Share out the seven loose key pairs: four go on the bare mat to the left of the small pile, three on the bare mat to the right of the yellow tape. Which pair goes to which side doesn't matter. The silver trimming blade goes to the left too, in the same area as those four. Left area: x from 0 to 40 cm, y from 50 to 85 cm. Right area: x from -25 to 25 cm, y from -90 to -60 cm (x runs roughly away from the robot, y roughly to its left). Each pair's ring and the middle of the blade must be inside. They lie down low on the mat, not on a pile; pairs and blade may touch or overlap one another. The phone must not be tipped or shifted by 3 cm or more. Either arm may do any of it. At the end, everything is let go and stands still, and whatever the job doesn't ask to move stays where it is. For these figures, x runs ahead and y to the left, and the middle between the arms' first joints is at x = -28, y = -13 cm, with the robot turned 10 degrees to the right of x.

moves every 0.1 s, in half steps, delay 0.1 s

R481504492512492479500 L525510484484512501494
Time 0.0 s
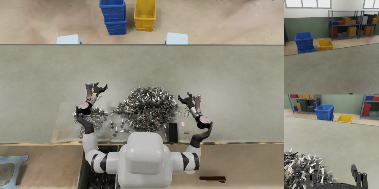C565 R582750364471528592596502529071e582772238 L420752389526530592596498473070e414767258

R463508485521482460500 L551518468468522499494
R450520476522478454493 L572516456463534505490
R452520474524478452493 L584522446461542509493
R450520474526478452492 L587532435463544511490
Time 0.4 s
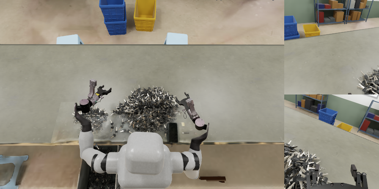C565 R575750362467521592588470538067e586769230 L432757381542550576590491457062e405761262

R452520474526478452500 L590536429465544513493
R452520474528478454494 L591544419469536508490e452450504
R452520474528476454500 L587544413476526502493e453452484
R452522474528476456494 L569548409480508504489
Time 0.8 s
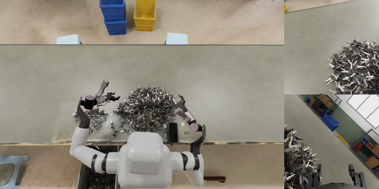C565 R565752357459514590564434539059e590765221 L452764366557566548575482436052e394750264

R454520474528474456500 L555548410481496507492
R456520472527472458494 L537546413481492511490
R458518475529472458500 L525540418481492515493e470458480
R458518475529470460494 L506532426480492521492e470452496
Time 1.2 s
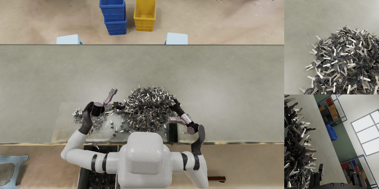C565 R556755352446509583531410530053e595761219 L462773349553575540578476442040e387743259

R458516473529466462500 L497528432480494525495
R460514475529464462494 L491526433480498528500
R460510477529464464500 L491526431480502530500e482442531
R460508477527462464494 L486530425481510537500e483436537
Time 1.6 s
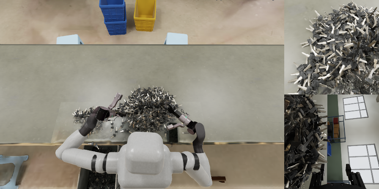C565 R546759346429510570498401513046e600759222 L462779333538588528584481449035e383735260

R462508475527462464500 L481534416481516541500
R462506475527460464494 L487536417483522535500
R462506473527458466500 L490536421486526527500
R464504473527458466494e558462557 L493532435488526521500e502478524
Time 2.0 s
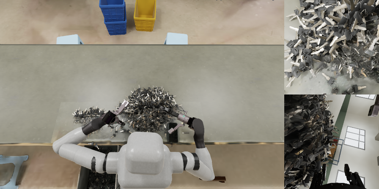C565 R538762339415520549471405489040e605758231 L458787316516598513580495441035e382727267

R464504471525458466500e568446559 L494528449493524517500e502474526
R465512463523456464494 L496512476497514510500
R463508463525454466500 L499502492500506504500
R465504461525454468495e547442568
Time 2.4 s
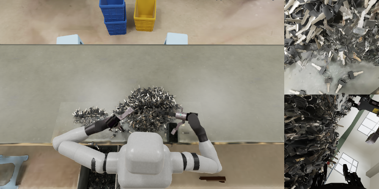C565 R532764333410534529457416465034e614752240 L458791308507600506572499431035e382724271

R467504459524454470500e553426570 Le497480508
R476512454525452468500 Le497474510
R476508452524450470500
R480506448522450474500e517444566
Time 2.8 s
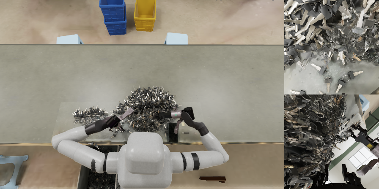C565 R525767322415553503459437434029e622740255 L458791308507600507572500430035e382721272

R484506447520450474500e515440565
R492510445520448474500 Le498478506
R490506443518446475500 Le497474508
R489510441516446477500 L498498502
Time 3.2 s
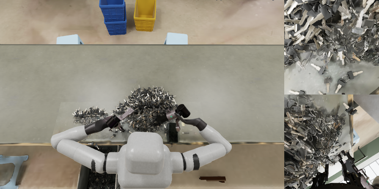C565 R522770310430569482477454414029e623731268 L458791308507600506572499430035e382719273

R485512439514446479500e482458575
R487522439514446477500e476456580
R491528441516444475500 Le500478506
R489534441518444477500 Le499472508
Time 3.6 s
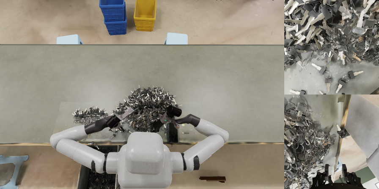C565 R520774299450580467501463407029e620725280 L458791308507600507572500430035e382717273

R488540443520446477500 L496498504
R492544451526448480500
R493546457529450482500
R497542466531456486500 Le502478506
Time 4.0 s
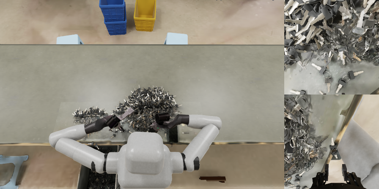C565 R518784286479592466535475410029e608716298 L458791308507600507572500430035e381713275

R498538470531462490500 Le501472508
R501520484518478495500 L498498504
R502504494504492498500
hold
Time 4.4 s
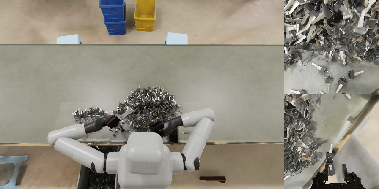C565 R518790281490597478553486416029e599709307 L457791308506600507572500431035e381710275

hold
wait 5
R496522500498504502500 L495524510498498500500
R492542499494508504500 L490548519496496500500
R492550493503512508500 L491558513
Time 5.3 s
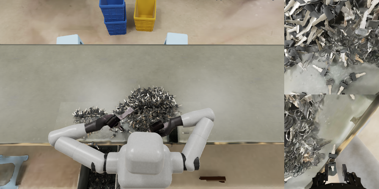C565 R517792282489597478552487415029e599710306 L457794310507600507572500431035e382711276

R495546492517512509500e511528489 L495558508500500502500
R499532482510506505500e500508498 L500544500
R501520484 L500530494e505496512
R498512494 L500516498498498500494e503486512
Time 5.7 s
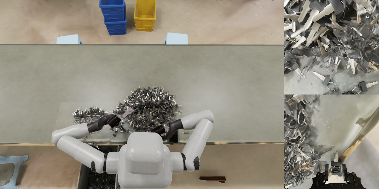C565 R516800281483598486547496412029e600714305 L457803311506600507572500431035e383715278

R498510498 L498508502500500500494
R498510494e485480513 L496506500500500500489
R498512494e483472515 L498504500500500500489
R502510504 L498504500500498500489
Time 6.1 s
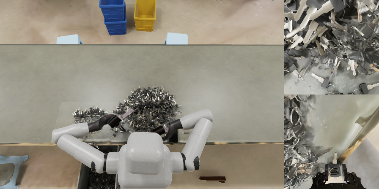C565 R515802280482597485546495412029e598713306 L457805312507600507572500431025e384714279

R500508502 L498504500498498500489e503488508
R498506500500500500494 L496474498498498498489e494474498
R500506498498500500494e483474513 L496442500498498496494
R500506496498500500489e479466514 L498426506500494478494
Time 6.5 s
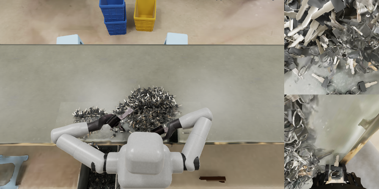C565 R515804281482597486546495412026e597711308 L457802311508600505573497432021e383711277

R504506504502498498489 L497424510501490462494
R504504502502500498489 L490426505501488462504
R504504500500502498494 L490426503501490464500
R504476500496502498494e492454505 L492456503502494480500
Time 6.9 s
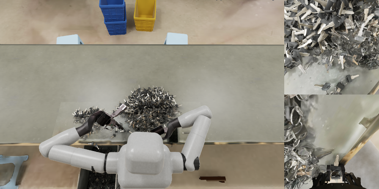C565 R514804280482597486547496412022e594706309 L457787311533594505573478435021e377707262

R504448500492504499494e498430500 L492486505502496496500
R499434512476510500504
R499434508454518498500
R497428518454528502500
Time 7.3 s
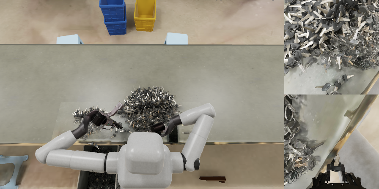C565 R515794278483594470542479412022e596697308 L457784311538592506573474437021e375706255

R497420516456534505500
R499452512476520504500
R499488514496506502500
hold
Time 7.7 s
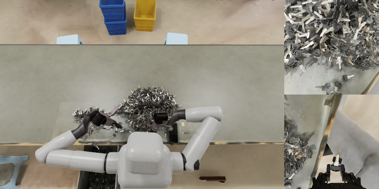C565 R515783280475584451529458414022e602693304 L457783311538592506573475437021e375706255

hold
hold
hold
R525500510490514499490 L478486500501496492490
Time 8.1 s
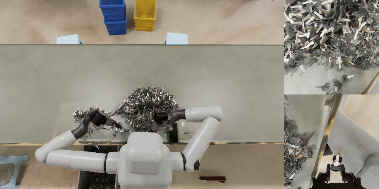C565 R515783281475584451529458414022e603693303 L457783311538592506573475437021e375706254

R553500520482528499490 L456472501503494484490
R581504539482544499490 L432466503505490484490
R599502544482554499490 L421466504507490487490
R609502549488562499490 L399474504508492495490
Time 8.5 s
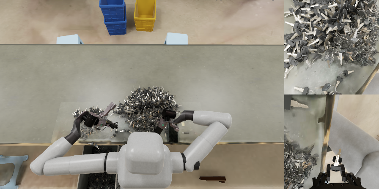C565 R527782285464578448509448415022e614695292 L447778311546588510572469438021e375704241

R610502549494564500490 L383482505508494503490
R614502549500564502490 L371492504507496511490
R616502551506564502490e548552327 L363498501507498519490e513464459
R620500552510562499490e525552339 L362502499504500520490e510460473
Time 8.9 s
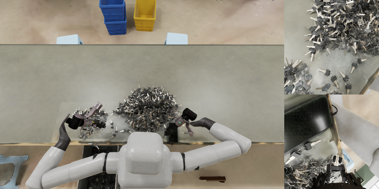C565 R547783294447576463477445420022e629698266 L427775312544589516574474437021e377702227

R625502548510558495490 L358504495502504522490
R629506546511552489490 L360502497502506522490
R627504548511544485490 L360500499502506522490
R626506552512536479490 L360502499502506520490
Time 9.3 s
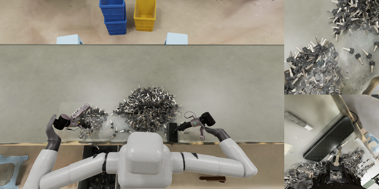C565 R572783304441580492445453431022e632706238 L398775312530594518574489434021e379696223

R626510554510532475490 L360502497502508520490
R616522531506526472490 L362504497502508520490e499480518
R606530510504520470490e499478488 L364506499502510520490e496482524
R586528483500512472490e496472480 L366534495496512520490
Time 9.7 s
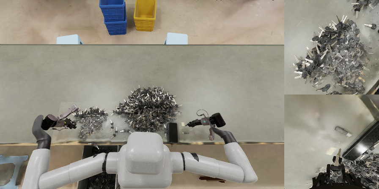C565 R600787315459591512422472444022e631707231 L366775312515597520570504428021e378694225

R570528455494508475490 L376556496491512517490
R562524451496506480490 L408582495487514511490
R560520455497502482490 L434598493485514507490
R558524456499500490490e493462481 L443580479485512507490
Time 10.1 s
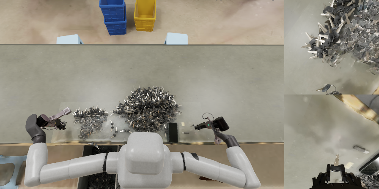C565 R615791308476596513415486449022e630703226 L343786312505599514561508421021e376697235

R553526458498500496490e495456490 L442552469487510507490
R554538454494500494490 L439532461489508507490
R545542463496500494490 L441528459492506505490
R532540472 L441524457494502502490
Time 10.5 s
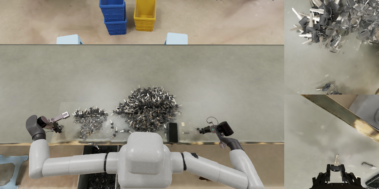C565 R625797302480597513415490448022e629698224 L331796307501600507555505416021e375702242

R524536478498500496490e503476516 L441524457
R513522487e503474518 L447524458496500502490
R503512484 L453528460494500504490
R501504492 L464526469
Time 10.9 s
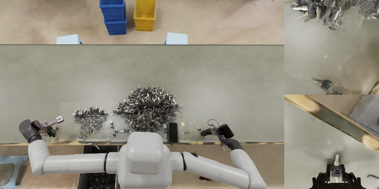C565 R629802299482598513415491447022e629695225 L320800299500600505554504416021e375704246

R500502496 L468520475
L481512484
Re502490506 L495506492
Re502490506 L500504498
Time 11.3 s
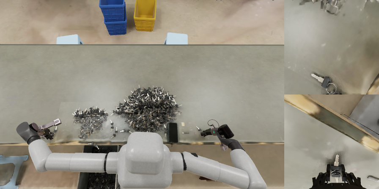C565 R629802299482598513415491448022e629695226 L315803296499600504554504416021e375707249

R500502494 L500504498
R500502496 L500504496
L500502496
R500502496 L500502496
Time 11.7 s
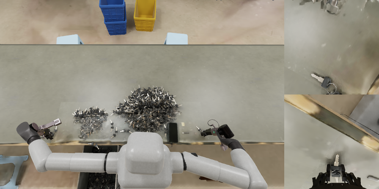C565 R629802299482598513415491447022e629694226 L315803296499600504554504416021e375707249

R500502496 L500502496
R500502496 L500502496
L500502496
L500502496
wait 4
R500500500500500500514 L500500500500502500514
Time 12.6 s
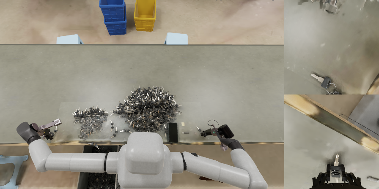C565 R629802298482598512415491447022e629694226 L315803295499600503554503416021e375707249

R500500500500500500513 L500500500500502500514
R500498500500500500510 L500498500500500500511
hold
R490486499500524502492 L516476501502512498500
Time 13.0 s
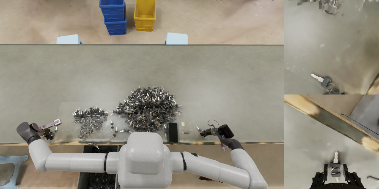C565 R629802299482598512415491447033e629694226 L315803295500600503553503415033e375707249

R480476500500548504492e492484479 L534456503504526496500
R476470504500552504494e490486473 L560436507510540495500
R476472496496550502500 L579428510516548495500
R474470500498550504500 L602444510521552494500
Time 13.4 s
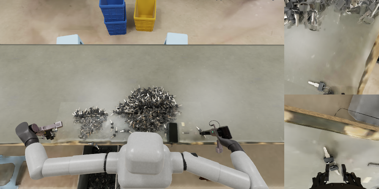C565 R626798299484597516404489473026e628692223 L322796295503600506538504408034e375701242

R471468506502546506500 L618466509519554491500
R475470506502542506500e491490483 L630486506513556489500
R475474506500538506500e492478493 L632496508511558489500
R476480498496536506500 L634500511507558491500e509476487
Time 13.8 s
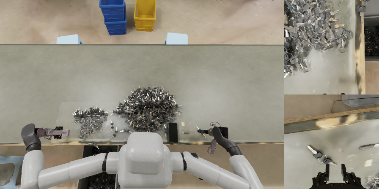C565 R620792299487597521402484513026e625692216 L348788298515598516495517402034e378690228

R474482498495536508500 L634498511505556492500e506480494
R470484500495540508500 L636498511504556494500
R468486499493544508500 L636498511506556496500
R464494499489548507500e501478516 L635496515508556497500
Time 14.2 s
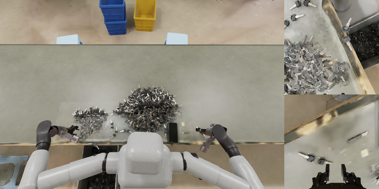C565 R614788300488597521412479542026e624689216 L375789299525596510457521412034e379688226

R462500501487550507500e506482523 L635494515508556499500
R458506497483548509500 L637496515510556501500
R458506499483548509500 L639496515510556501500
R460506503483548509500 L639496515508556503500
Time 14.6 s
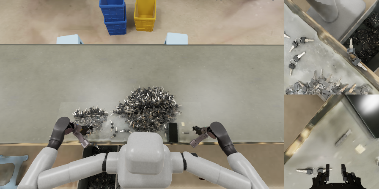C565 R607788300489598516436481574026e626687220 L401788301527596505426524437034e378690228

R460506503483548509500 L635496515506558504500
R462508503481548509500 L631500514501556508500
R460508503479548508500 L625502516499552514500
R461508505481548509500 L613504513499544518500
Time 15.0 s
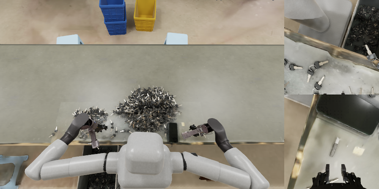C565 R600789300488599508465488593026e628690225 L424789303523597497408520467034e375698238

R463508507481548507500 L598506510500538520500
R481504509490528503500 L578508508502530520500
R493500509 L564508507502524520500
R500498506e500492506 L529500510503514514500
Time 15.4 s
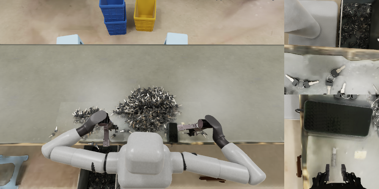C565 R594791300485599499496500600026e631694232 L443791304507599491401506492034e377713261

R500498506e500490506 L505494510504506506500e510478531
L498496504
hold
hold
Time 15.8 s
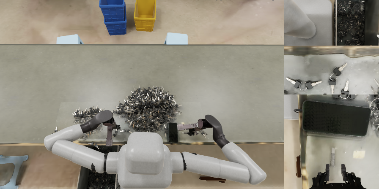C565 R594791301485599500496500600026e631693233 L446791305500600492400500498034e379709270

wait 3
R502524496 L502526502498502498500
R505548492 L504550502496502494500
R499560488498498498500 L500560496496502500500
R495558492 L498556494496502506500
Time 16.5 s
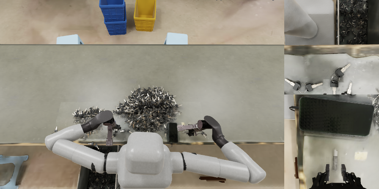C565 R594797301485599501496499600026e631694235 L447797306502600492400502499034e380710272

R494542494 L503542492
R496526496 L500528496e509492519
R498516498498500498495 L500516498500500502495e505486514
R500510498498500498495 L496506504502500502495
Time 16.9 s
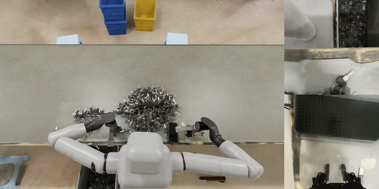C565 R593804300485599500496499600025e632696238 L447805304501599489400500499033e381711275

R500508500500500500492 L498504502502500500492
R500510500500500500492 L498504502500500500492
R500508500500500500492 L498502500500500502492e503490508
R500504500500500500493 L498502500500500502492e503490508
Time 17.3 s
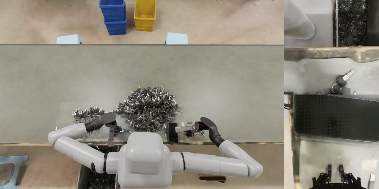C565 R593804300486599500496500600017e632696239 L447805305500600490400500499026e382711276

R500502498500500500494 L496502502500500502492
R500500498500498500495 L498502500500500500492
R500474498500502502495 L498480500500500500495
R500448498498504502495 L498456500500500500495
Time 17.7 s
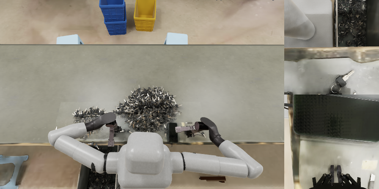C565 R593804299485599499496500600005e632696238 L447805304500599490400500499021e381709275

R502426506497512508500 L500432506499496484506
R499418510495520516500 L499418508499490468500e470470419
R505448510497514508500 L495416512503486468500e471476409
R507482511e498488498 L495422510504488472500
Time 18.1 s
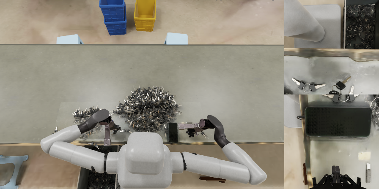C565 R593792298478597496504505600000e630693233 L448793304512598487401512496021e378705267

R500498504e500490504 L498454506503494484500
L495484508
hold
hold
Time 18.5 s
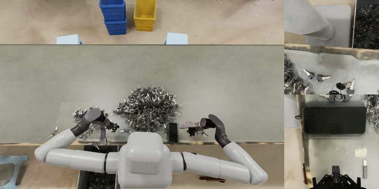C565 R594790300478598497507504600000e630692233 L447784304525596490403524491021e375704256

hold
R514504523502498498509 L474484504502494496500
R528508548506496494509 L449468508505488490500
R546514578507494487515 L415462515513476489500
R553518594505492484511 L390462517517470491500
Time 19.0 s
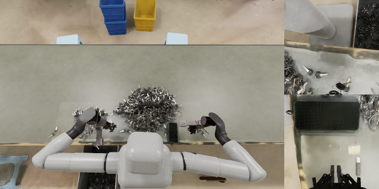C565 R598791306482598499505502600008e631694237 L440779305530595493405529487021e375705247

R542528584503494488515 L372476518514464501500
R529534562501496492510 L364488519511462509500
R512544529500498496506 L362496517509464515500e515484443
R499552508 L360498515507464517500e511472463
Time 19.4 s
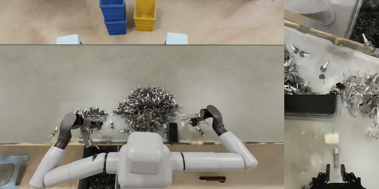C565 R605796320489599501501500600023e632703248 L419775308529595508409530470021e377708227

R496542496 L361502509501466518500
R498528496 L361502511499466516500
R500516498498500500495 L360502515501468516500
R502512498498500500495 L360500515501468516500e497478512
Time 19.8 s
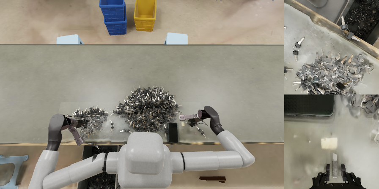C565 R605804321489599501501499600024e632705251 L391775311515598516416521450021e378705222

R502508500500500500492 L364500517501470514500e494474522
R502510498500500500492 L363506513499472516500
R502508496500500500492 L369526514497470514500
R502504496500500500493 L374542516497470512500
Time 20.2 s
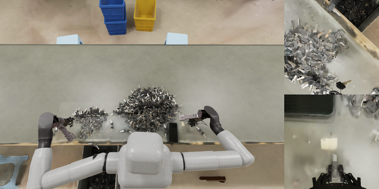C565 R605805321489599501501499600014e632706251 L358776315498598518429511431021e377702227

R502504496500500500495 L403570510493474511500
R502504496498500500495 L425588506493476509500
R502476496500502500495 L441572513495482508500
R502450498500504500495 L438548519497484510500
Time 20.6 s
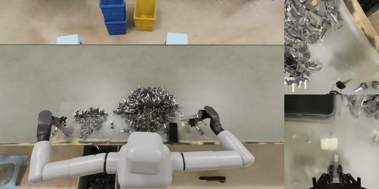C565 R605804321489599500501500600010e632705250 L339789318488598514442505419021e375703237

R502426504504512504506 L440530529499486510500
R501416508507518509500 L440526529499490508500
R506446506506512504500 L439524531500494506500
R506480506 L440524529
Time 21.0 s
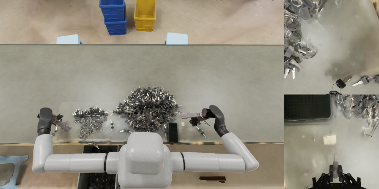C565 R605792320485599503510499600011e632701245 L327795324481597514449502414021e375706249

R500496502 L446526524498498502500
L450522524500496504500
L459520517
L467520515
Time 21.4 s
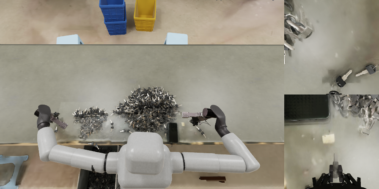C565 R605791321485599504510498599011e632700245 L316799330479597514451502413021e377709262

L479514506e512522529
L494506500e504514504
hold
hold
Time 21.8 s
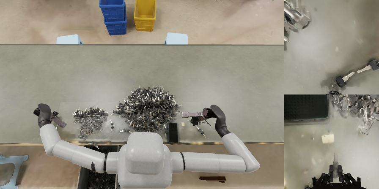C565 R605790321485599504510498599011e632700245 L313801332478597513451501413021e379713268

hold
hold
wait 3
R476488494500506506490 L500500500500498502514
R451476488501512512490 L500500500500498502513
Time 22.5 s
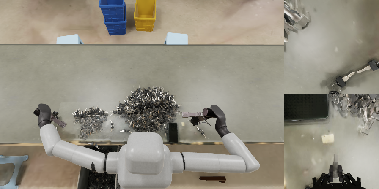C565 R604790321484599504512498599011e632700244 L313801331478597513451500413023e379713268

R417470481499516518490 L500498502502500500510
R394466476496520524490
R378478472492520525490 L518476497500508498500
R374492470488518525490 L538456497500514494500
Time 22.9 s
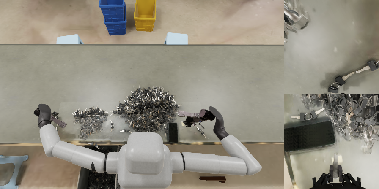C565 R586784316470595504525504597010e632699242 L314800331478597512451500413033e378712265

R368500468482514525490 L567436493502522494500
R368500468478510522490 L589430491502528496500
R366500469478506518490 L615450487498532494500
R366502469477502512490 L630472484496534494500
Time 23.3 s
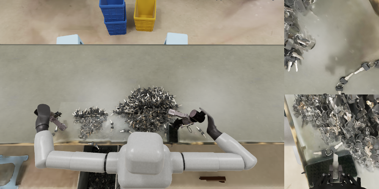C565 R559783310454589495535522591010e632704250 L328789328483598514437501422034e375706251

R364502467481494509490 L638490481494536496500
R362498469488488505490 L638496479492536495500
R364498467494482500490e448600600 L638498479490536495500
R364500465500478498490e434566619 L636498479490536495500
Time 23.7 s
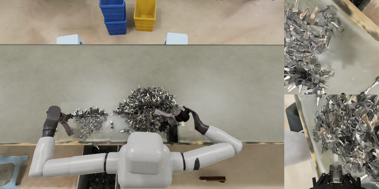C565 R532784304452586484531534589010e627716269 L355787324490599512420499440034e375703240

R368500464506474494490 L636500477492538495500
R386500473517470485490 L636500477492538495500
R395504480526468480490 L638500477492538495500
R401510480530468476490 L638500479492540495500
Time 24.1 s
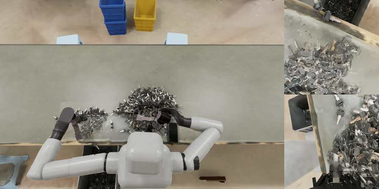C565 R507784297461590481518528594010e609721294 L383787319495600508407498464034e375702238

R407524481532470474490e333452611 L640500477492542493500
R411536481532470474490 L638500477495542492500e497502534
R427550486522482482490 L634506478495540492500
R433560485511492491490e378480526 L630512476495540492500
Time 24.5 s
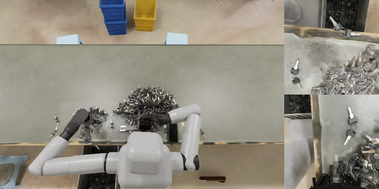C565 R489790293480598494502506600010e578713315 L410786314501600504400501492034e375704243

R457558489505498492490e415482513 L612514481496534496500
R476548498507498492490 L594516483498528500500
R488538501504500496490 L574520484498522504500
R494534498 L559520487499518508500
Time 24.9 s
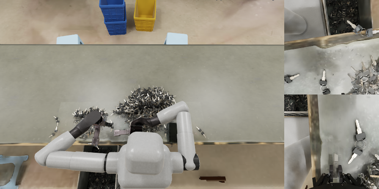C565 R481800291485599499500501600010e562711318 L431789311503600502401502514034e375707254

R498520496e484490501 L533512493500510506500
R498508494e486482503 L514504495
R500500504
hold
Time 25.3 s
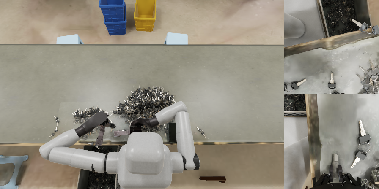C565 R481804291486599498500502600010e560711318 L436791310499600502402499520034e376710260

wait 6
R498500500502500500516 L502526504498506498500
R498498500502500500516 L506550506496510496500
R500498500500500498513 L504560498494510500500
R502498500e492480501 L502558496498508504500
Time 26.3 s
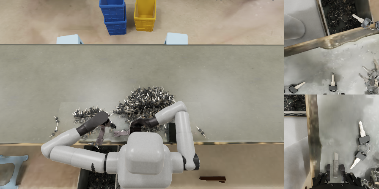C565 R480804290485599499500501600023e560710318 L437797311501600501403500524034e377712262

R514478503498490506507e526466502 L502542494
R528458506495478512506 L502528494
R541446509493476509500 L500516498498500500494
R544442507493474509500 L500508498498500500494
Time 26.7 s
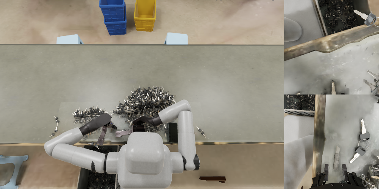C565 R483800290482598495491503600030e564706318 L437804311499600500404499527034e378715265

R549446510495472510500e564414483 L500504498500500500489
R559452513495474508500e560402475 L500504498500500498489
R577464520496470504494 L502504498498500498489
R585474517494466504494 L498504498498500500489e500490506
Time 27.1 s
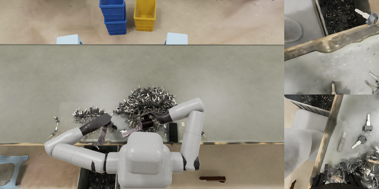C565 R494788291477596484467508594030e580691314 L438805311500600500404500527022e378715265

R601488516494458506494 L498480498500500500494e498482502
R613496517493452508500e590476447 L498456500500500500494
R621500518495450508500e595498443 L500430504503494486494
R617500515495452510500 L500418506506490472504
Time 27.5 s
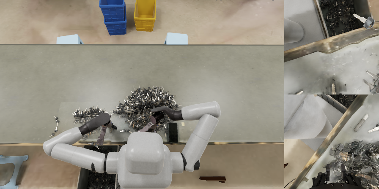C565 R515786293480594471436509576024e595682305 L438800310502600498404502526022e377711263

R611506515503452508500 L494416506512488471500
R607510516511452507500e577526440 L494420506514486475500
R592512509520454502500e569534443 L494454504509492487500
R574518504526460498500 L496484504
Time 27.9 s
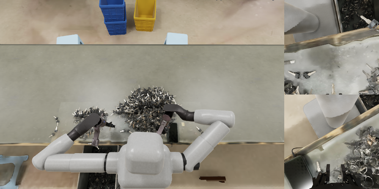C565 R538787297488595471411503546024e611684293 L438785310520598506404519519022e375705248

R557518494527466494500
R544514497529474492500e540528455
R522508496516486497500e528528470
R501504488
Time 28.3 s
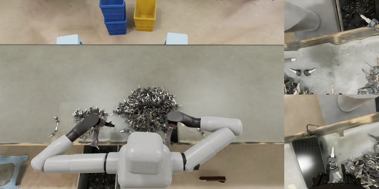C565 R550790298498599489403501525024e619687285 L438784310521598507404519519022e375704246

R498502496
hold
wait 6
R502524498498502500500 L477482506504494496500
R504550496496504498500 L457462513511488491500
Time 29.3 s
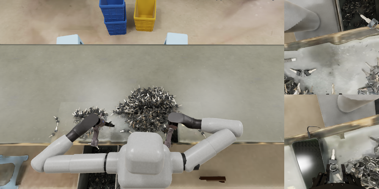C565 R550791297497599489403500524024e620689284 L438784310521597507404520519022e375704246

R507560492500506498500 L420452526519480493500
R503556490506504498500e508554501 L397452532524476498500
R501540488e512554495 L377470538526476504500
R497526486 L371486538523480508500
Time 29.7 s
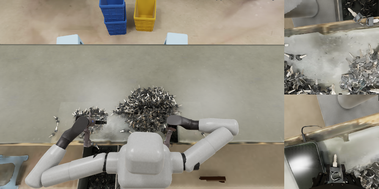C565 R551801298498600492404500527024e619695286 L424775315524595521403522512022e376701230

R500516498498500500494 L367498538519486510500e513480465
R500510502500500500494 L369500538517492511500e507474485
R500506502500502500489e507516492 L365504533511496515500
R500506500500502500490e507518491 L367504536509498515500
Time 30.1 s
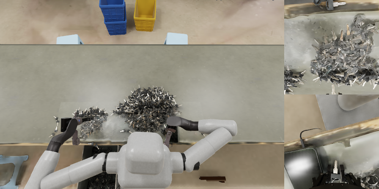C565 R551805296497600491404500527017e620699286 L394773324514591539401512506022e379698222

R500504500500500502491 L368502542509500515500
R500502500500500500494 L368502542507502513500e489488539
R500502500500500500495 L368502542505502512500e488488547
R500502500500500500495 L367506538503502514500
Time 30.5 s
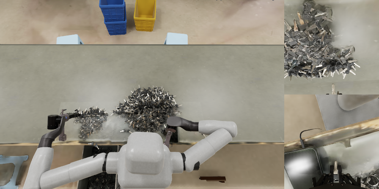C565 R551805296497600491404500527008e621701285 L367773333505589545400502509022e377698227

R500476500500500500495 L370506540503504514500
R500452500500500500504 L368506542503504516500
R497428508493494508500 L372524540501506514500
R497416510485490513500 L379540539499506514500
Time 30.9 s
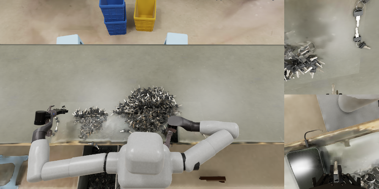C565 R551801294497599489404500527008e622700283 L343773340498589546401491512022e375700237

R501416518489490513500 L403574530493508511500
R500420520497490514500 L428598526489510509500
R501452516501494508500 L447590490485510507500
R501482514 L459568459486508505500
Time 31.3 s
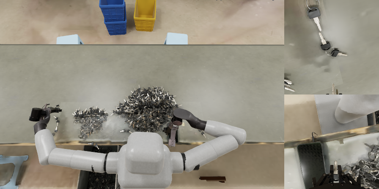C565 R551784294489597478402493518008e625696276 L322788346493590542404483521022e376710257

R502496506 L461542437486508505500
R500496504e496478502 L471530432486510503500
R500496504e496476504 L473524430488506501500
R502496506 L472522428490504501500
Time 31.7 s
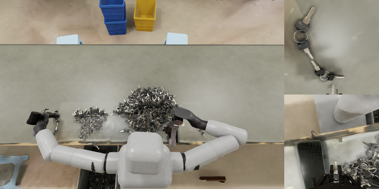C565 R551783295488597478402492518008e626694275 L316796335494594535406483530022e377713260

R502496504 L472522428494502502500
R500498504 L473522430494502502500
R500498504 L473520432494502502500
L479518440494502500500
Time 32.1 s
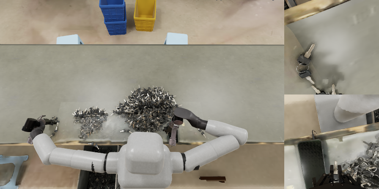C565 R551783295488597479402492518008e625693275 L311800322494595531407484532022e376713257

L480516448494500500500
L483512457
L492510475e500494504
L495506488e500492506
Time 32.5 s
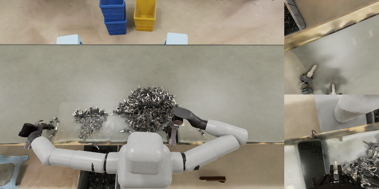C565 R551783295488597479402492518008e625693275 L308802313495596529407485533022e376713256

L494500496
hold
hold
hold
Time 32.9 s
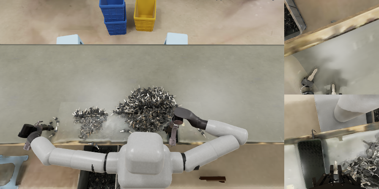C565 R551783296488597479402492518008e625693275 L307802312495596528407485533022e376712256

R521502518502498502490 L498500500498502502514
R543504536506496504492 L498498500498502502513
R572504560514496503493 L500498502500500500509
R589500573518494501493
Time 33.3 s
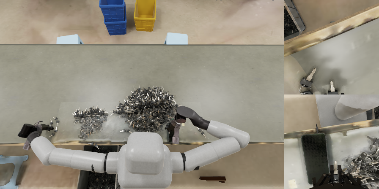C565 R557783301487597482402490514008e627694271 L307802312494596528407485534032e376711255

R598500580520496498493 L517482493504484494500
R602500582523496494493 L531462488511466489500
R600498584523496492493 L546446482511458489500
R600498584521498490493 L558444480509454491500
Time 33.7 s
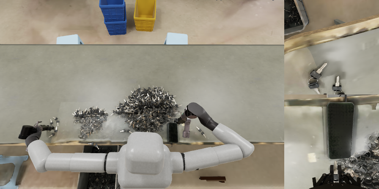C565 R577784317491599496401491507008e631698261 L311797310494595531402488516033e375705246

R602500584521498488493 L576450478505450492500
R602502582519498487493 L585460471499448492500
R600516576515498487493 L588476473495456490500
R598526574511496487493 L586490475493460489500
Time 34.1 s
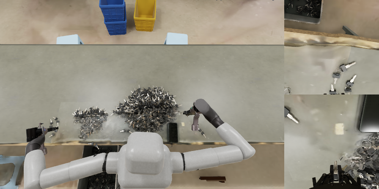C565 R598784335499599512400499504008e631699260 L325789305487595529403494478033e377696228

R581542546505496490493 L580498476491464489500
R564554523501496492493e496514520 L576498476491470489500
R548548480496496496493 L570498477491472489500e507480487
R536534447494496498493 L568500475489472489500e506468496
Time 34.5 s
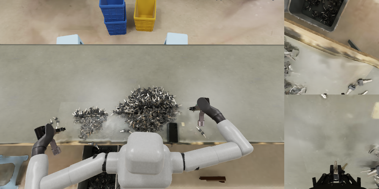C565 R613791344506598517400506500008e630700262 L341788300489597520412499452033e380696220

R533526434 L566502471485470491500
R531522436 L568502471485468491500
R533524432496500502492 L574500472485464489500
R529524434 L581500468483460489500
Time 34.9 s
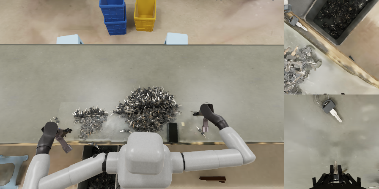C565 R620794335507599516400507498008e632703254 L354788295493599509424501435033e381692219

R527528440496498500492 L587500465481456486500
R523530444 L593500463481450484500
R518528453496500502492 L591504463483448485500
R515526463 L591506463487448485500e508470501
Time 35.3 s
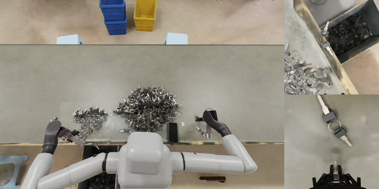C565 R626800323506599514400506497008e632705243 L375788287505600495456498410033e382687220

R510516479 L585510465491450487500e512464495
R503508488 L577512464493452487500
R500504494 L562512471503458490500
R500504494 L548512476509464493500
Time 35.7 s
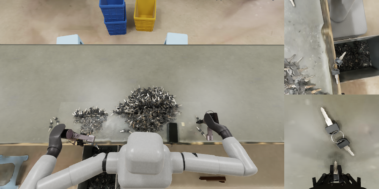C565 R627802320505599513400506497008e632706240 L392790281517598495491496400033e384682218

R500504494e500490504 L527508486506482496500
R500504494e500490504 L509504493
R499506492
R498504494
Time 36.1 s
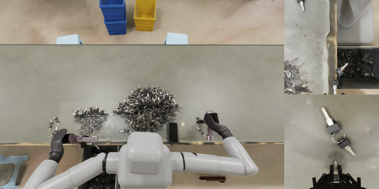C565 R627802320506599513400506497008e632705241 L397791279520598500502500400033e387680214

R498502496
R498502496
R498502496
R500504496
R500504496
R500504496
R500502496
R500502496
R500502496
R500502496
R500502496498498500526 L502524498496500502500
R500502496498498500527 L504548494492502501500
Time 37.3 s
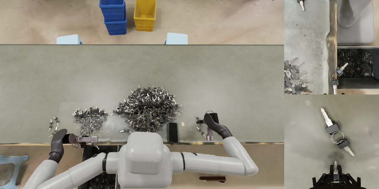C565 R627802320505599513400506497010e632705241 L397792279519598500503500400033e386680214

R500500498498500500521 L511558493496502502500
R502498498500500500506 L510556495504498502500
R488476499508506499500 L510540495
R476452496518514499500 L508526495
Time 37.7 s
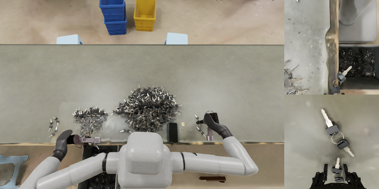C565 R627801319506599513400506497033e632705239 L398802279517599500503500400033e383683219

R454422498522516504500 L502514498500500500494
R444404498518516503500 L500508498500500500494
R416416497509508507500e496480478 L500506498500500500489
R396434496501500512500e501472508 L500506500500500500489
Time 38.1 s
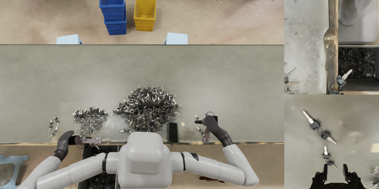C565 R616786318505597523400503510034e631706230 L399805278517598501503500400028e382684221

R381472485485490515500 L500504498498500500489
R373494486481482517500 L498502498498500500489
R369502488481474517500 L498478500500500500489
R369500486479472514500 L500456500500500500494
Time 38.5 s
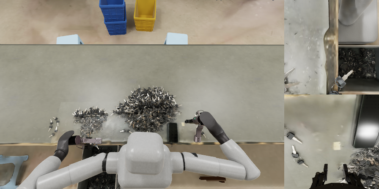C565 R591780315492599514400491502034e632703238 L399804278517598500503500400021e382684221

R369500488481468513500 L500432502490516497494e511476493
R366502489485462513500 L500420504480530494494e499488512
R367502485487460509500 L495420508484532497504
R369502486489458507500 L497424510490532497500
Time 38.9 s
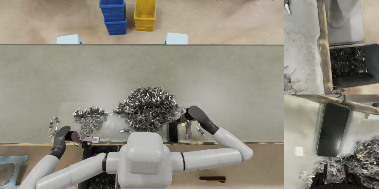C565 R564780312481598498404481481034e631705259 L399791277519597488490490401021e384680219

R369502486496458506500e454526623 L497454508496518498500
R369500488500458502500e440524622 L495484510e504484506
R365502481502458502500 Le503482508
R367502483508460503500
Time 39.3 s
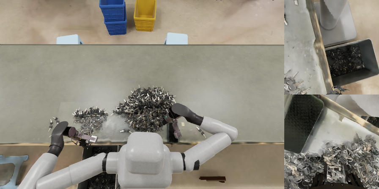C565 R537780309480597489414478454034e620708284 L399783278519597484479488403021e384679220

R367500485512462501500
R367500483512462501500e386488601
R367502485514462501500e374478590
R370502490518462499500
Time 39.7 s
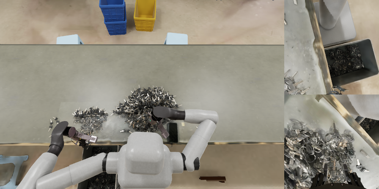C565 R510780306482598491430481431034e600710305 L399783278519597483479487403021e384678221

R377514486518466499500 Le504488506
R383524487516470497500 Le504486506
R405536484512476495500e379486529
R425542488512480495500e396478516
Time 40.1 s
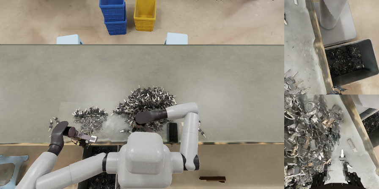C565 R486784303484599499448491415034e574710316 L399783278519597483479488403021e384677221

R448536498514486495500
R458532497512490495500
R478520498506494496500
R494508498e486490501
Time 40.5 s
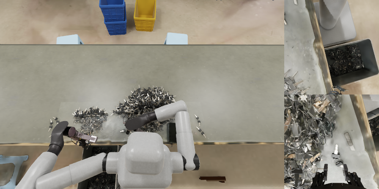C565 R476790302487599506456500410034e559708318 L399783278519597483479487403021e384677222

Re498488500
R500500504
hold
hold
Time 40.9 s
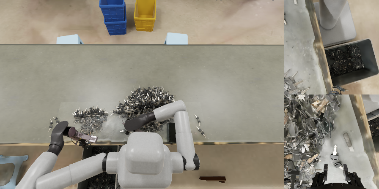C565 R475791302488599506456500410034e557708318 L399783278519597483479487403021e384677222

R496526504500508500500 L475492510504508502500
R490552505498516500500 L452484522506518502500
R492556497496514498500 L419480538509524507500
R496544496498508498500 L400482550511530509500
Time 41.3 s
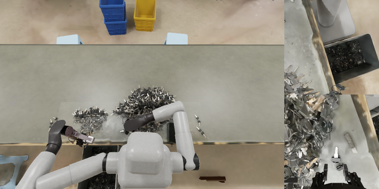C565 R474796303488599507451500413034e556710318 L394782280518597484473489404021e384677222

R498528498 L385488555513532513500e486512531
R498518498e492500499 L383496559513532515500e483514535
R498514498e492498499 L378500545511528517500
R500510504 L377502536513526517500
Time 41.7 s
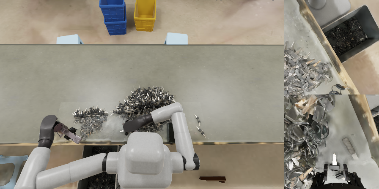C565 R474803302489599506448499414034e554714317 L368779292504600491449494414021e381680227

R498510504 L374502516513524517500
R498510502 L374502500513522519500
R498510498500500500494 L377504484513518519500
R500508498500500500494 L383506477513516517500
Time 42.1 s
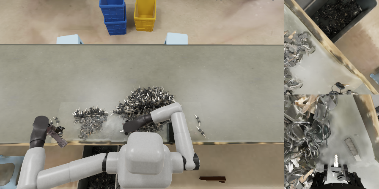C565 R473804303489599507448500414033e553714317 L341779295489599501434493425021e380685227

R500508496498500500489 L390518473511516515500
R500508496498500500489 L396528476509516513500
R500508494498500500489 L415550483507518511500e490510527
R502508494498500500489 L427566490507520509500e487510541
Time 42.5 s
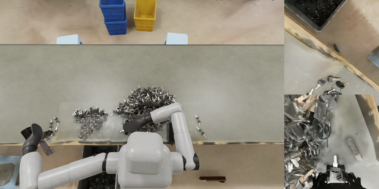C565 R473804304489599507448500414022e553714317 L319783291479597512425492434021e379689226

R502486494498500500494 L445560506502520506500
R502462494498500500494 L457542531504516506500
R500432500502502504494 L466528555506514504500
R500414506503502510504 L466524555504512504500
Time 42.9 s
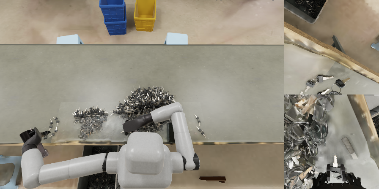C565 R473800302489599506448499415022e554712318 L307792295476595519418491444021e376694235

R500414506503502510500 L467522560504508502500
R499420508505504508500 L467522560
R498452506504502504500e506446498 L472524554502502502500
R498482504e496456498 L478530550
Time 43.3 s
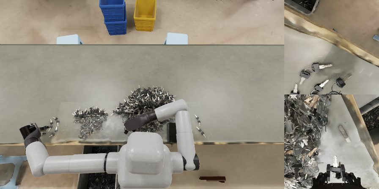C565 R473785302483598507446497416022e558703318 L300796306475594522415490448022e375704246

R502498506 L483524543
R502500504 L485520537
L492510521
L499504512
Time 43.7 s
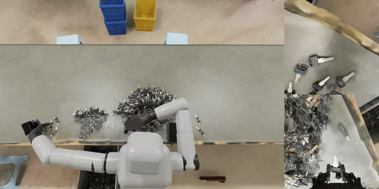C565 R473784303483598508447497415022e558699318 L296801313475594522415490449022e376713256

hold
hold
hold
hold
hold
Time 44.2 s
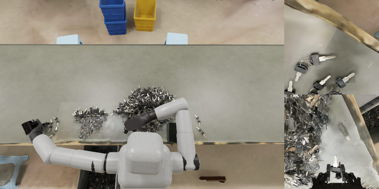C565 R473784303483598508447497415022e558699318 L296801313475594523415490448022e376714258

hold
hold
R514474505501498510490 L500498500500502500514
R527448508500494520490 L500498500500502500513
R549422516498490530490 L498498498502500500510
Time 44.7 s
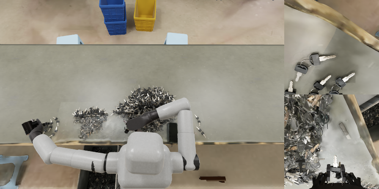C565 R475780303478597508448495415022e565698317 L296801314475594523415490449028e376714258

R563410521495486536490 L498498498
R594428533491492531490 L517478493492506495493
R615452537490496525490 L537458493487514489493
R624482536490502519490 L566440497492522479494
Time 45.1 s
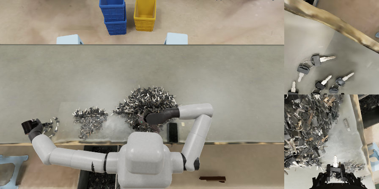C565 R490765309456590501459481411022e595700308 L299798312478596520412490453030e376712256

R622498536493508517490 L587436495494528475500
R618506533493510513490 L607454490500536476500
R616506531495512510490 L625474488504540476500
R618506533500512504490e560490394 L632492478506540478500
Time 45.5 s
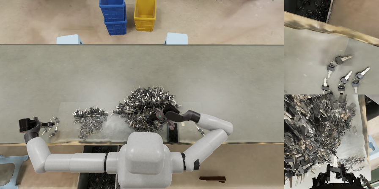C565 R514763317446584500459474413022e620708286 L319788312500598520404505474027e375704246

R624506536502510502490e548478399 L632498476508540481500
R627500540504508498490 L633502472505538482500
R631500542504510494490 L634502476505536484500
R631498544507510492490 L636502479505532484500
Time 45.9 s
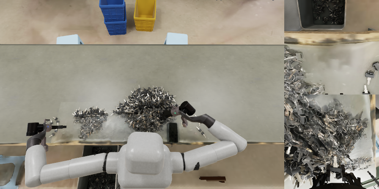C565 R539764324446584504455475414022e629705267 L346788308519595523402519503027e376696233

R633498545507510492490 L636500479503528484500e512458471
R633498545507508492490 L634500478501528484500e512460481
R633500545507506492490 L632502474499528486500
R631502544509504493490 L634502478501526484500
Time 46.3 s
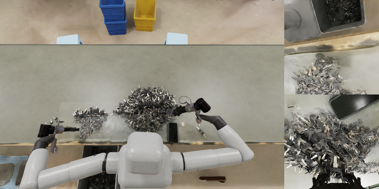C565 R563764332450586510450481415022e632704256 L371788305533592520407529522027e378690227

R631502544509504493490 L634500480501526484500
R625526540507502489490 L634500480501528484500
R619550540507500487490 L636498483501528484500
R590590527499492484490 L636500483501526484500e497494516
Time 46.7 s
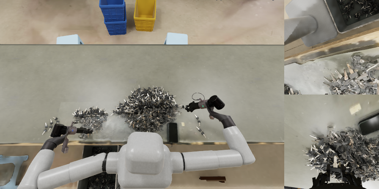C565 R593766342458589518449492415022e632703254 L401788301548587512418540541027e379689226

R565618515493484481490 L638500483503526486500e494498524
R549620510491480481490 L634502478496526494500
R551602512493482481490 L636498481492526497500
R561560515495486484490 L638496485490532503500
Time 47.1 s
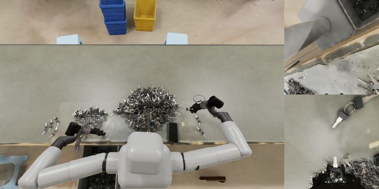C565 R607788346467594511458496409022e630704263 L428788297555583502429545554027e378691231

R569534511495488488490 L636496485489536509500
R575518512497488490490 L629496488495542516500
R573518512497490490490 L619496489500548522500
R569518511499494492490 L603494492508550523500
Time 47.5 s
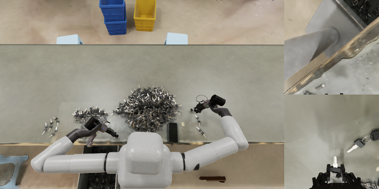C565 R621796348474596506467497406022e627702272 L454789294544588483440543567027e376704250

R565520509498498494490 L587496493514552525500
R560528503e481498539 L566502497519554534500e571440688
R552530502498500498490e479500540 L556504496523560538500e599432688
R548526504498498494490 L548504500525556534500
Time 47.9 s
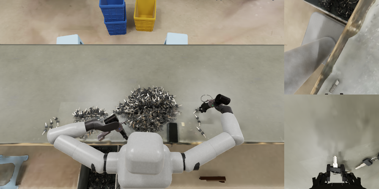C565 R633799350477597505469497405022e624702279 L471789292521596479460528587027e386705281

R536526503 L546508496526550528500
R518522497 L545510493526548526500
R506512494 L541510491528546524500e672412584
R496506498 L522504498517528515500e611434543
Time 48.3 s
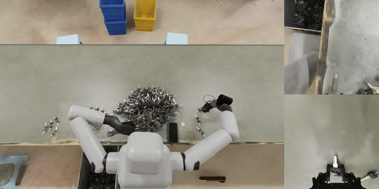C565 R640803351479598505469498405022e622704283 L479791291498600492485508599027e408695306

R496504500 L500500504508512507500
R496504500
R496504498
R496506498
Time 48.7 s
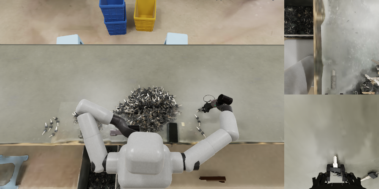C565 R640803351479598505469498405022e622704284 L482791291492600500497500600027e422687311

R496504498
R496504498
R496504498
R498504498
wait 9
R500500500500500498514 L496524502500496506500
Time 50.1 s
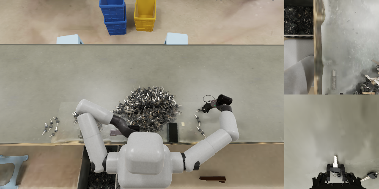C565 R639803351479598504469497405022e622704284 L482791291492600500497500600027e422688311

R500498500500500498513 L494548504497494512500
R500496502500500500509 L494558502497496510500
R502494502 L494556502e543510513
R500474502 L496540500e535496509
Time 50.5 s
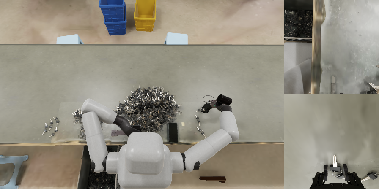C565 R639803350479598504469497405033e622704283 L481800291487599499495500600027e427691314

R498454502502500502500 L494524504
R486428501505502508500 L500514502502498502495
R470414496507504515500 L500510498500498500495
R454420494507504517500 L502506500500500500492
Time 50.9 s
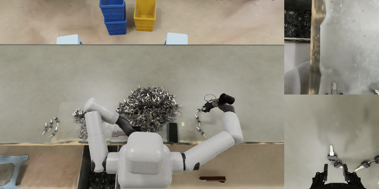C565 R637794349475597505468496405033e624700279 L480805291485599499494500600024e431691315

R442432493505502514500e518474453 L502506500500500500492e512494501
R444444492503500510500e513480463 L502506502502500500492e514492501
R452452492503498508500 L502504506502500500493
R476472496 L501504508502500500494
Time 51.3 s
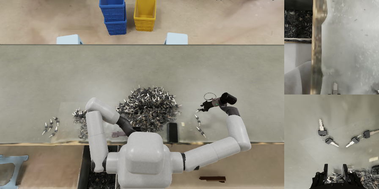C565 R627783347467594507466495406033e628696270 L480805290485599498495501600015e433691315

R494488502 L501504508502498498495
R500494502 L501474508500490500495
R500496502 L501446508500482500495
R500496500 L505426508496466498495
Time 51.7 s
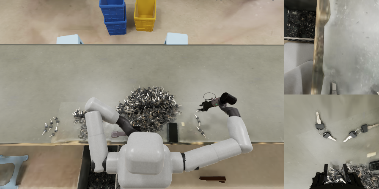C565 R624780347465593508467495406033e628696268 L479803290485599497490502599011e432688314

R502496500 L505422508492452497506
R502496502 L507452515498470498500e486450477
R502496502 L507484517504492498500
R500496502 L504498504
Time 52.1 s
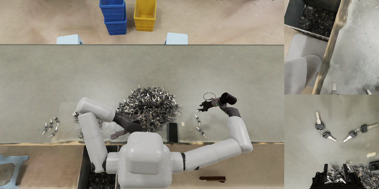C565 R624780347465593508467495406033e629696268 L480791291487599490468505594011e427677310

R500496502
R500496502
R500496502
R500496502
R500496502
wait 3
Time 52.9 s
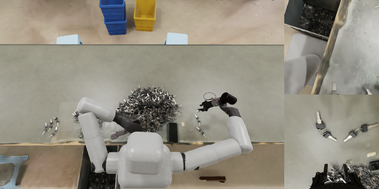C565 R624780347465593508467496406033e629696268 L480791291487599490467505594011e427676309

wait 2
L475492508498482502490
L451482514494462504490
L426478526494448504491
L411480531496444504491
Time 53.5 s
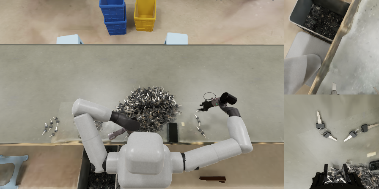C565 R624780347465593508467496406033e629696268 L474789293488598485451507587011e420675305

L397486534498440502491e366522419
L387492537500440498491e355548400
L385500535506438494491
L379500539512438497491
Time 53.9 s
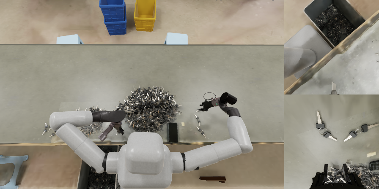C565 R624780347465593508467496406033e629696268 L455786299494598479423508563011e398677291

L377500536518440499491e398588345
L379500539524442502491e417620335
L383500535526444500491
L378498541528446500491
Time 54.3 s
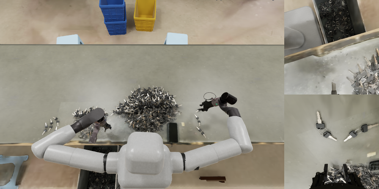C565 R624780347465593508467496406033e629696268 L426787308499600493402500522011e377696258

L376500540528448502491
L374500540526452506491
L372498542519458510491e505510456
L370498542515462511491e499476484
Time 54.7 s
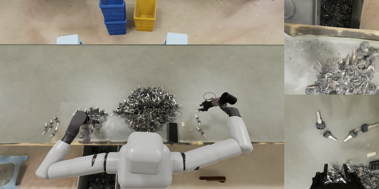C565 R624780347465593508467496406033e629696268 L400786317494599511401496486011e376716237

L367502534509468511491
L367504534509470507491
L367500538512472505491
L369500538510474505491e494468526
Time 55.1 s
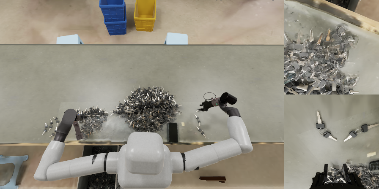C565 R624780347465593508467496406033e629696268 L373786325485597518407492463011e376713236

L369500538508478503491e493458540
L365502535504482502491
L367506532502484502491
L371506534500486500491
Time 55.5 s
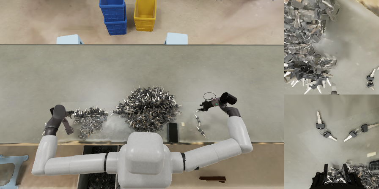C565 R624780347465593508467496406033e629696268 L347786334482596522414495450011e375706245

L384514527496490500491
L394520522494492502491
L411532515494494502491
L423540512494496504491
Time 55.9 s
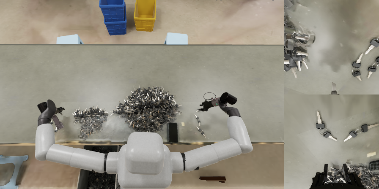C565 R624780347465593508467496406033e629696268 L328788341483596521417497445011e377701261

L446546502492498503491
L462546497492500501491
L479542492492500499491
L485538487490500501491
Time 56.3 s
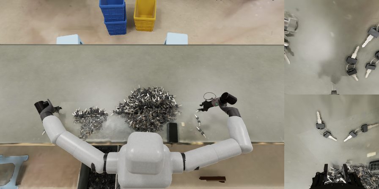C565 R624780347465593508467496406033e629696268 L317796345484597520417498444011e385709282

L491524489494500502491
L493512489
L496504494
L498502496
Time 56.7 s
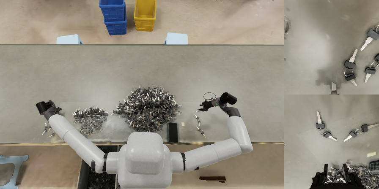C565 R624780347465593508467496406033e629696268 L316800343483597518417496444011e390719287

hold
hold
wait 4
L500500500500500500517
L500498500500500500517
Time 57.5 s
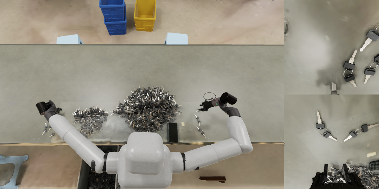C565 R624780347465593508467496406033e629696268 L316800343483597517417495444011e390719287

L500498500500500500513
hold
L500484500502500502500
L500470500504500502500
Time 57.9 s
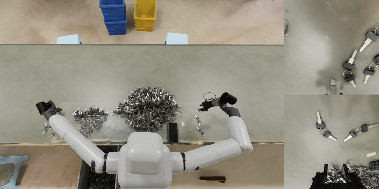C565 R624780347465593508467496406033e629696268 L316800343483597517417495444025e389717286

L500456500508500505500
L513442511514502501500e450434416
L516426521514504501500e467460429
L516414525514504499500
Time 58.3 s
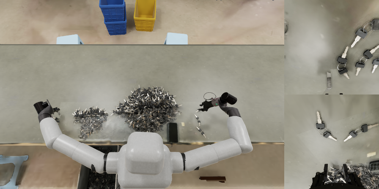C565 R624780347465593508467496406033e629696268 L315791342479596519417492445025e381704275

L512420525510504499500
L508432521508500499500
L505462514
L502486506
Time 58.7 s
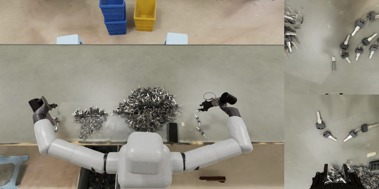C565 R624780347465593508467496406033e629696268 L317778345479595524416496446025e379700269

hold
hold
hold
hold
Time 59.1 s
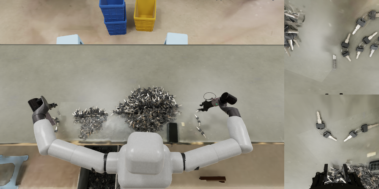C565 R624780347465593508467496406033e629696268 L317777346480595525416496446025e379699268

hold
hold
hold
hold
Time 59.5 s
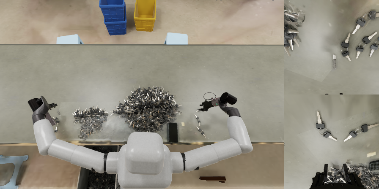C565 R624780347465593508467496406033e629696268 L317777346479595525416496445025e378699268

hold
hold
hold
hold
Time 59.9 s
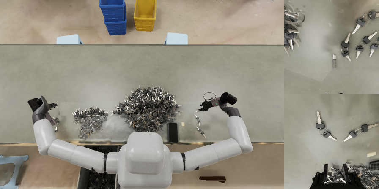C565 R624780347465593508467496406033e629696268 L317777346479595525416496445025e378699268

hold
hold
hold
hold
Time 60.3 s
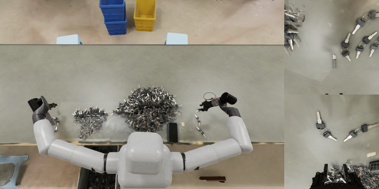C565 R624780347465593508467496406033e629696268 L317777346479595525416496445025e378699268

done
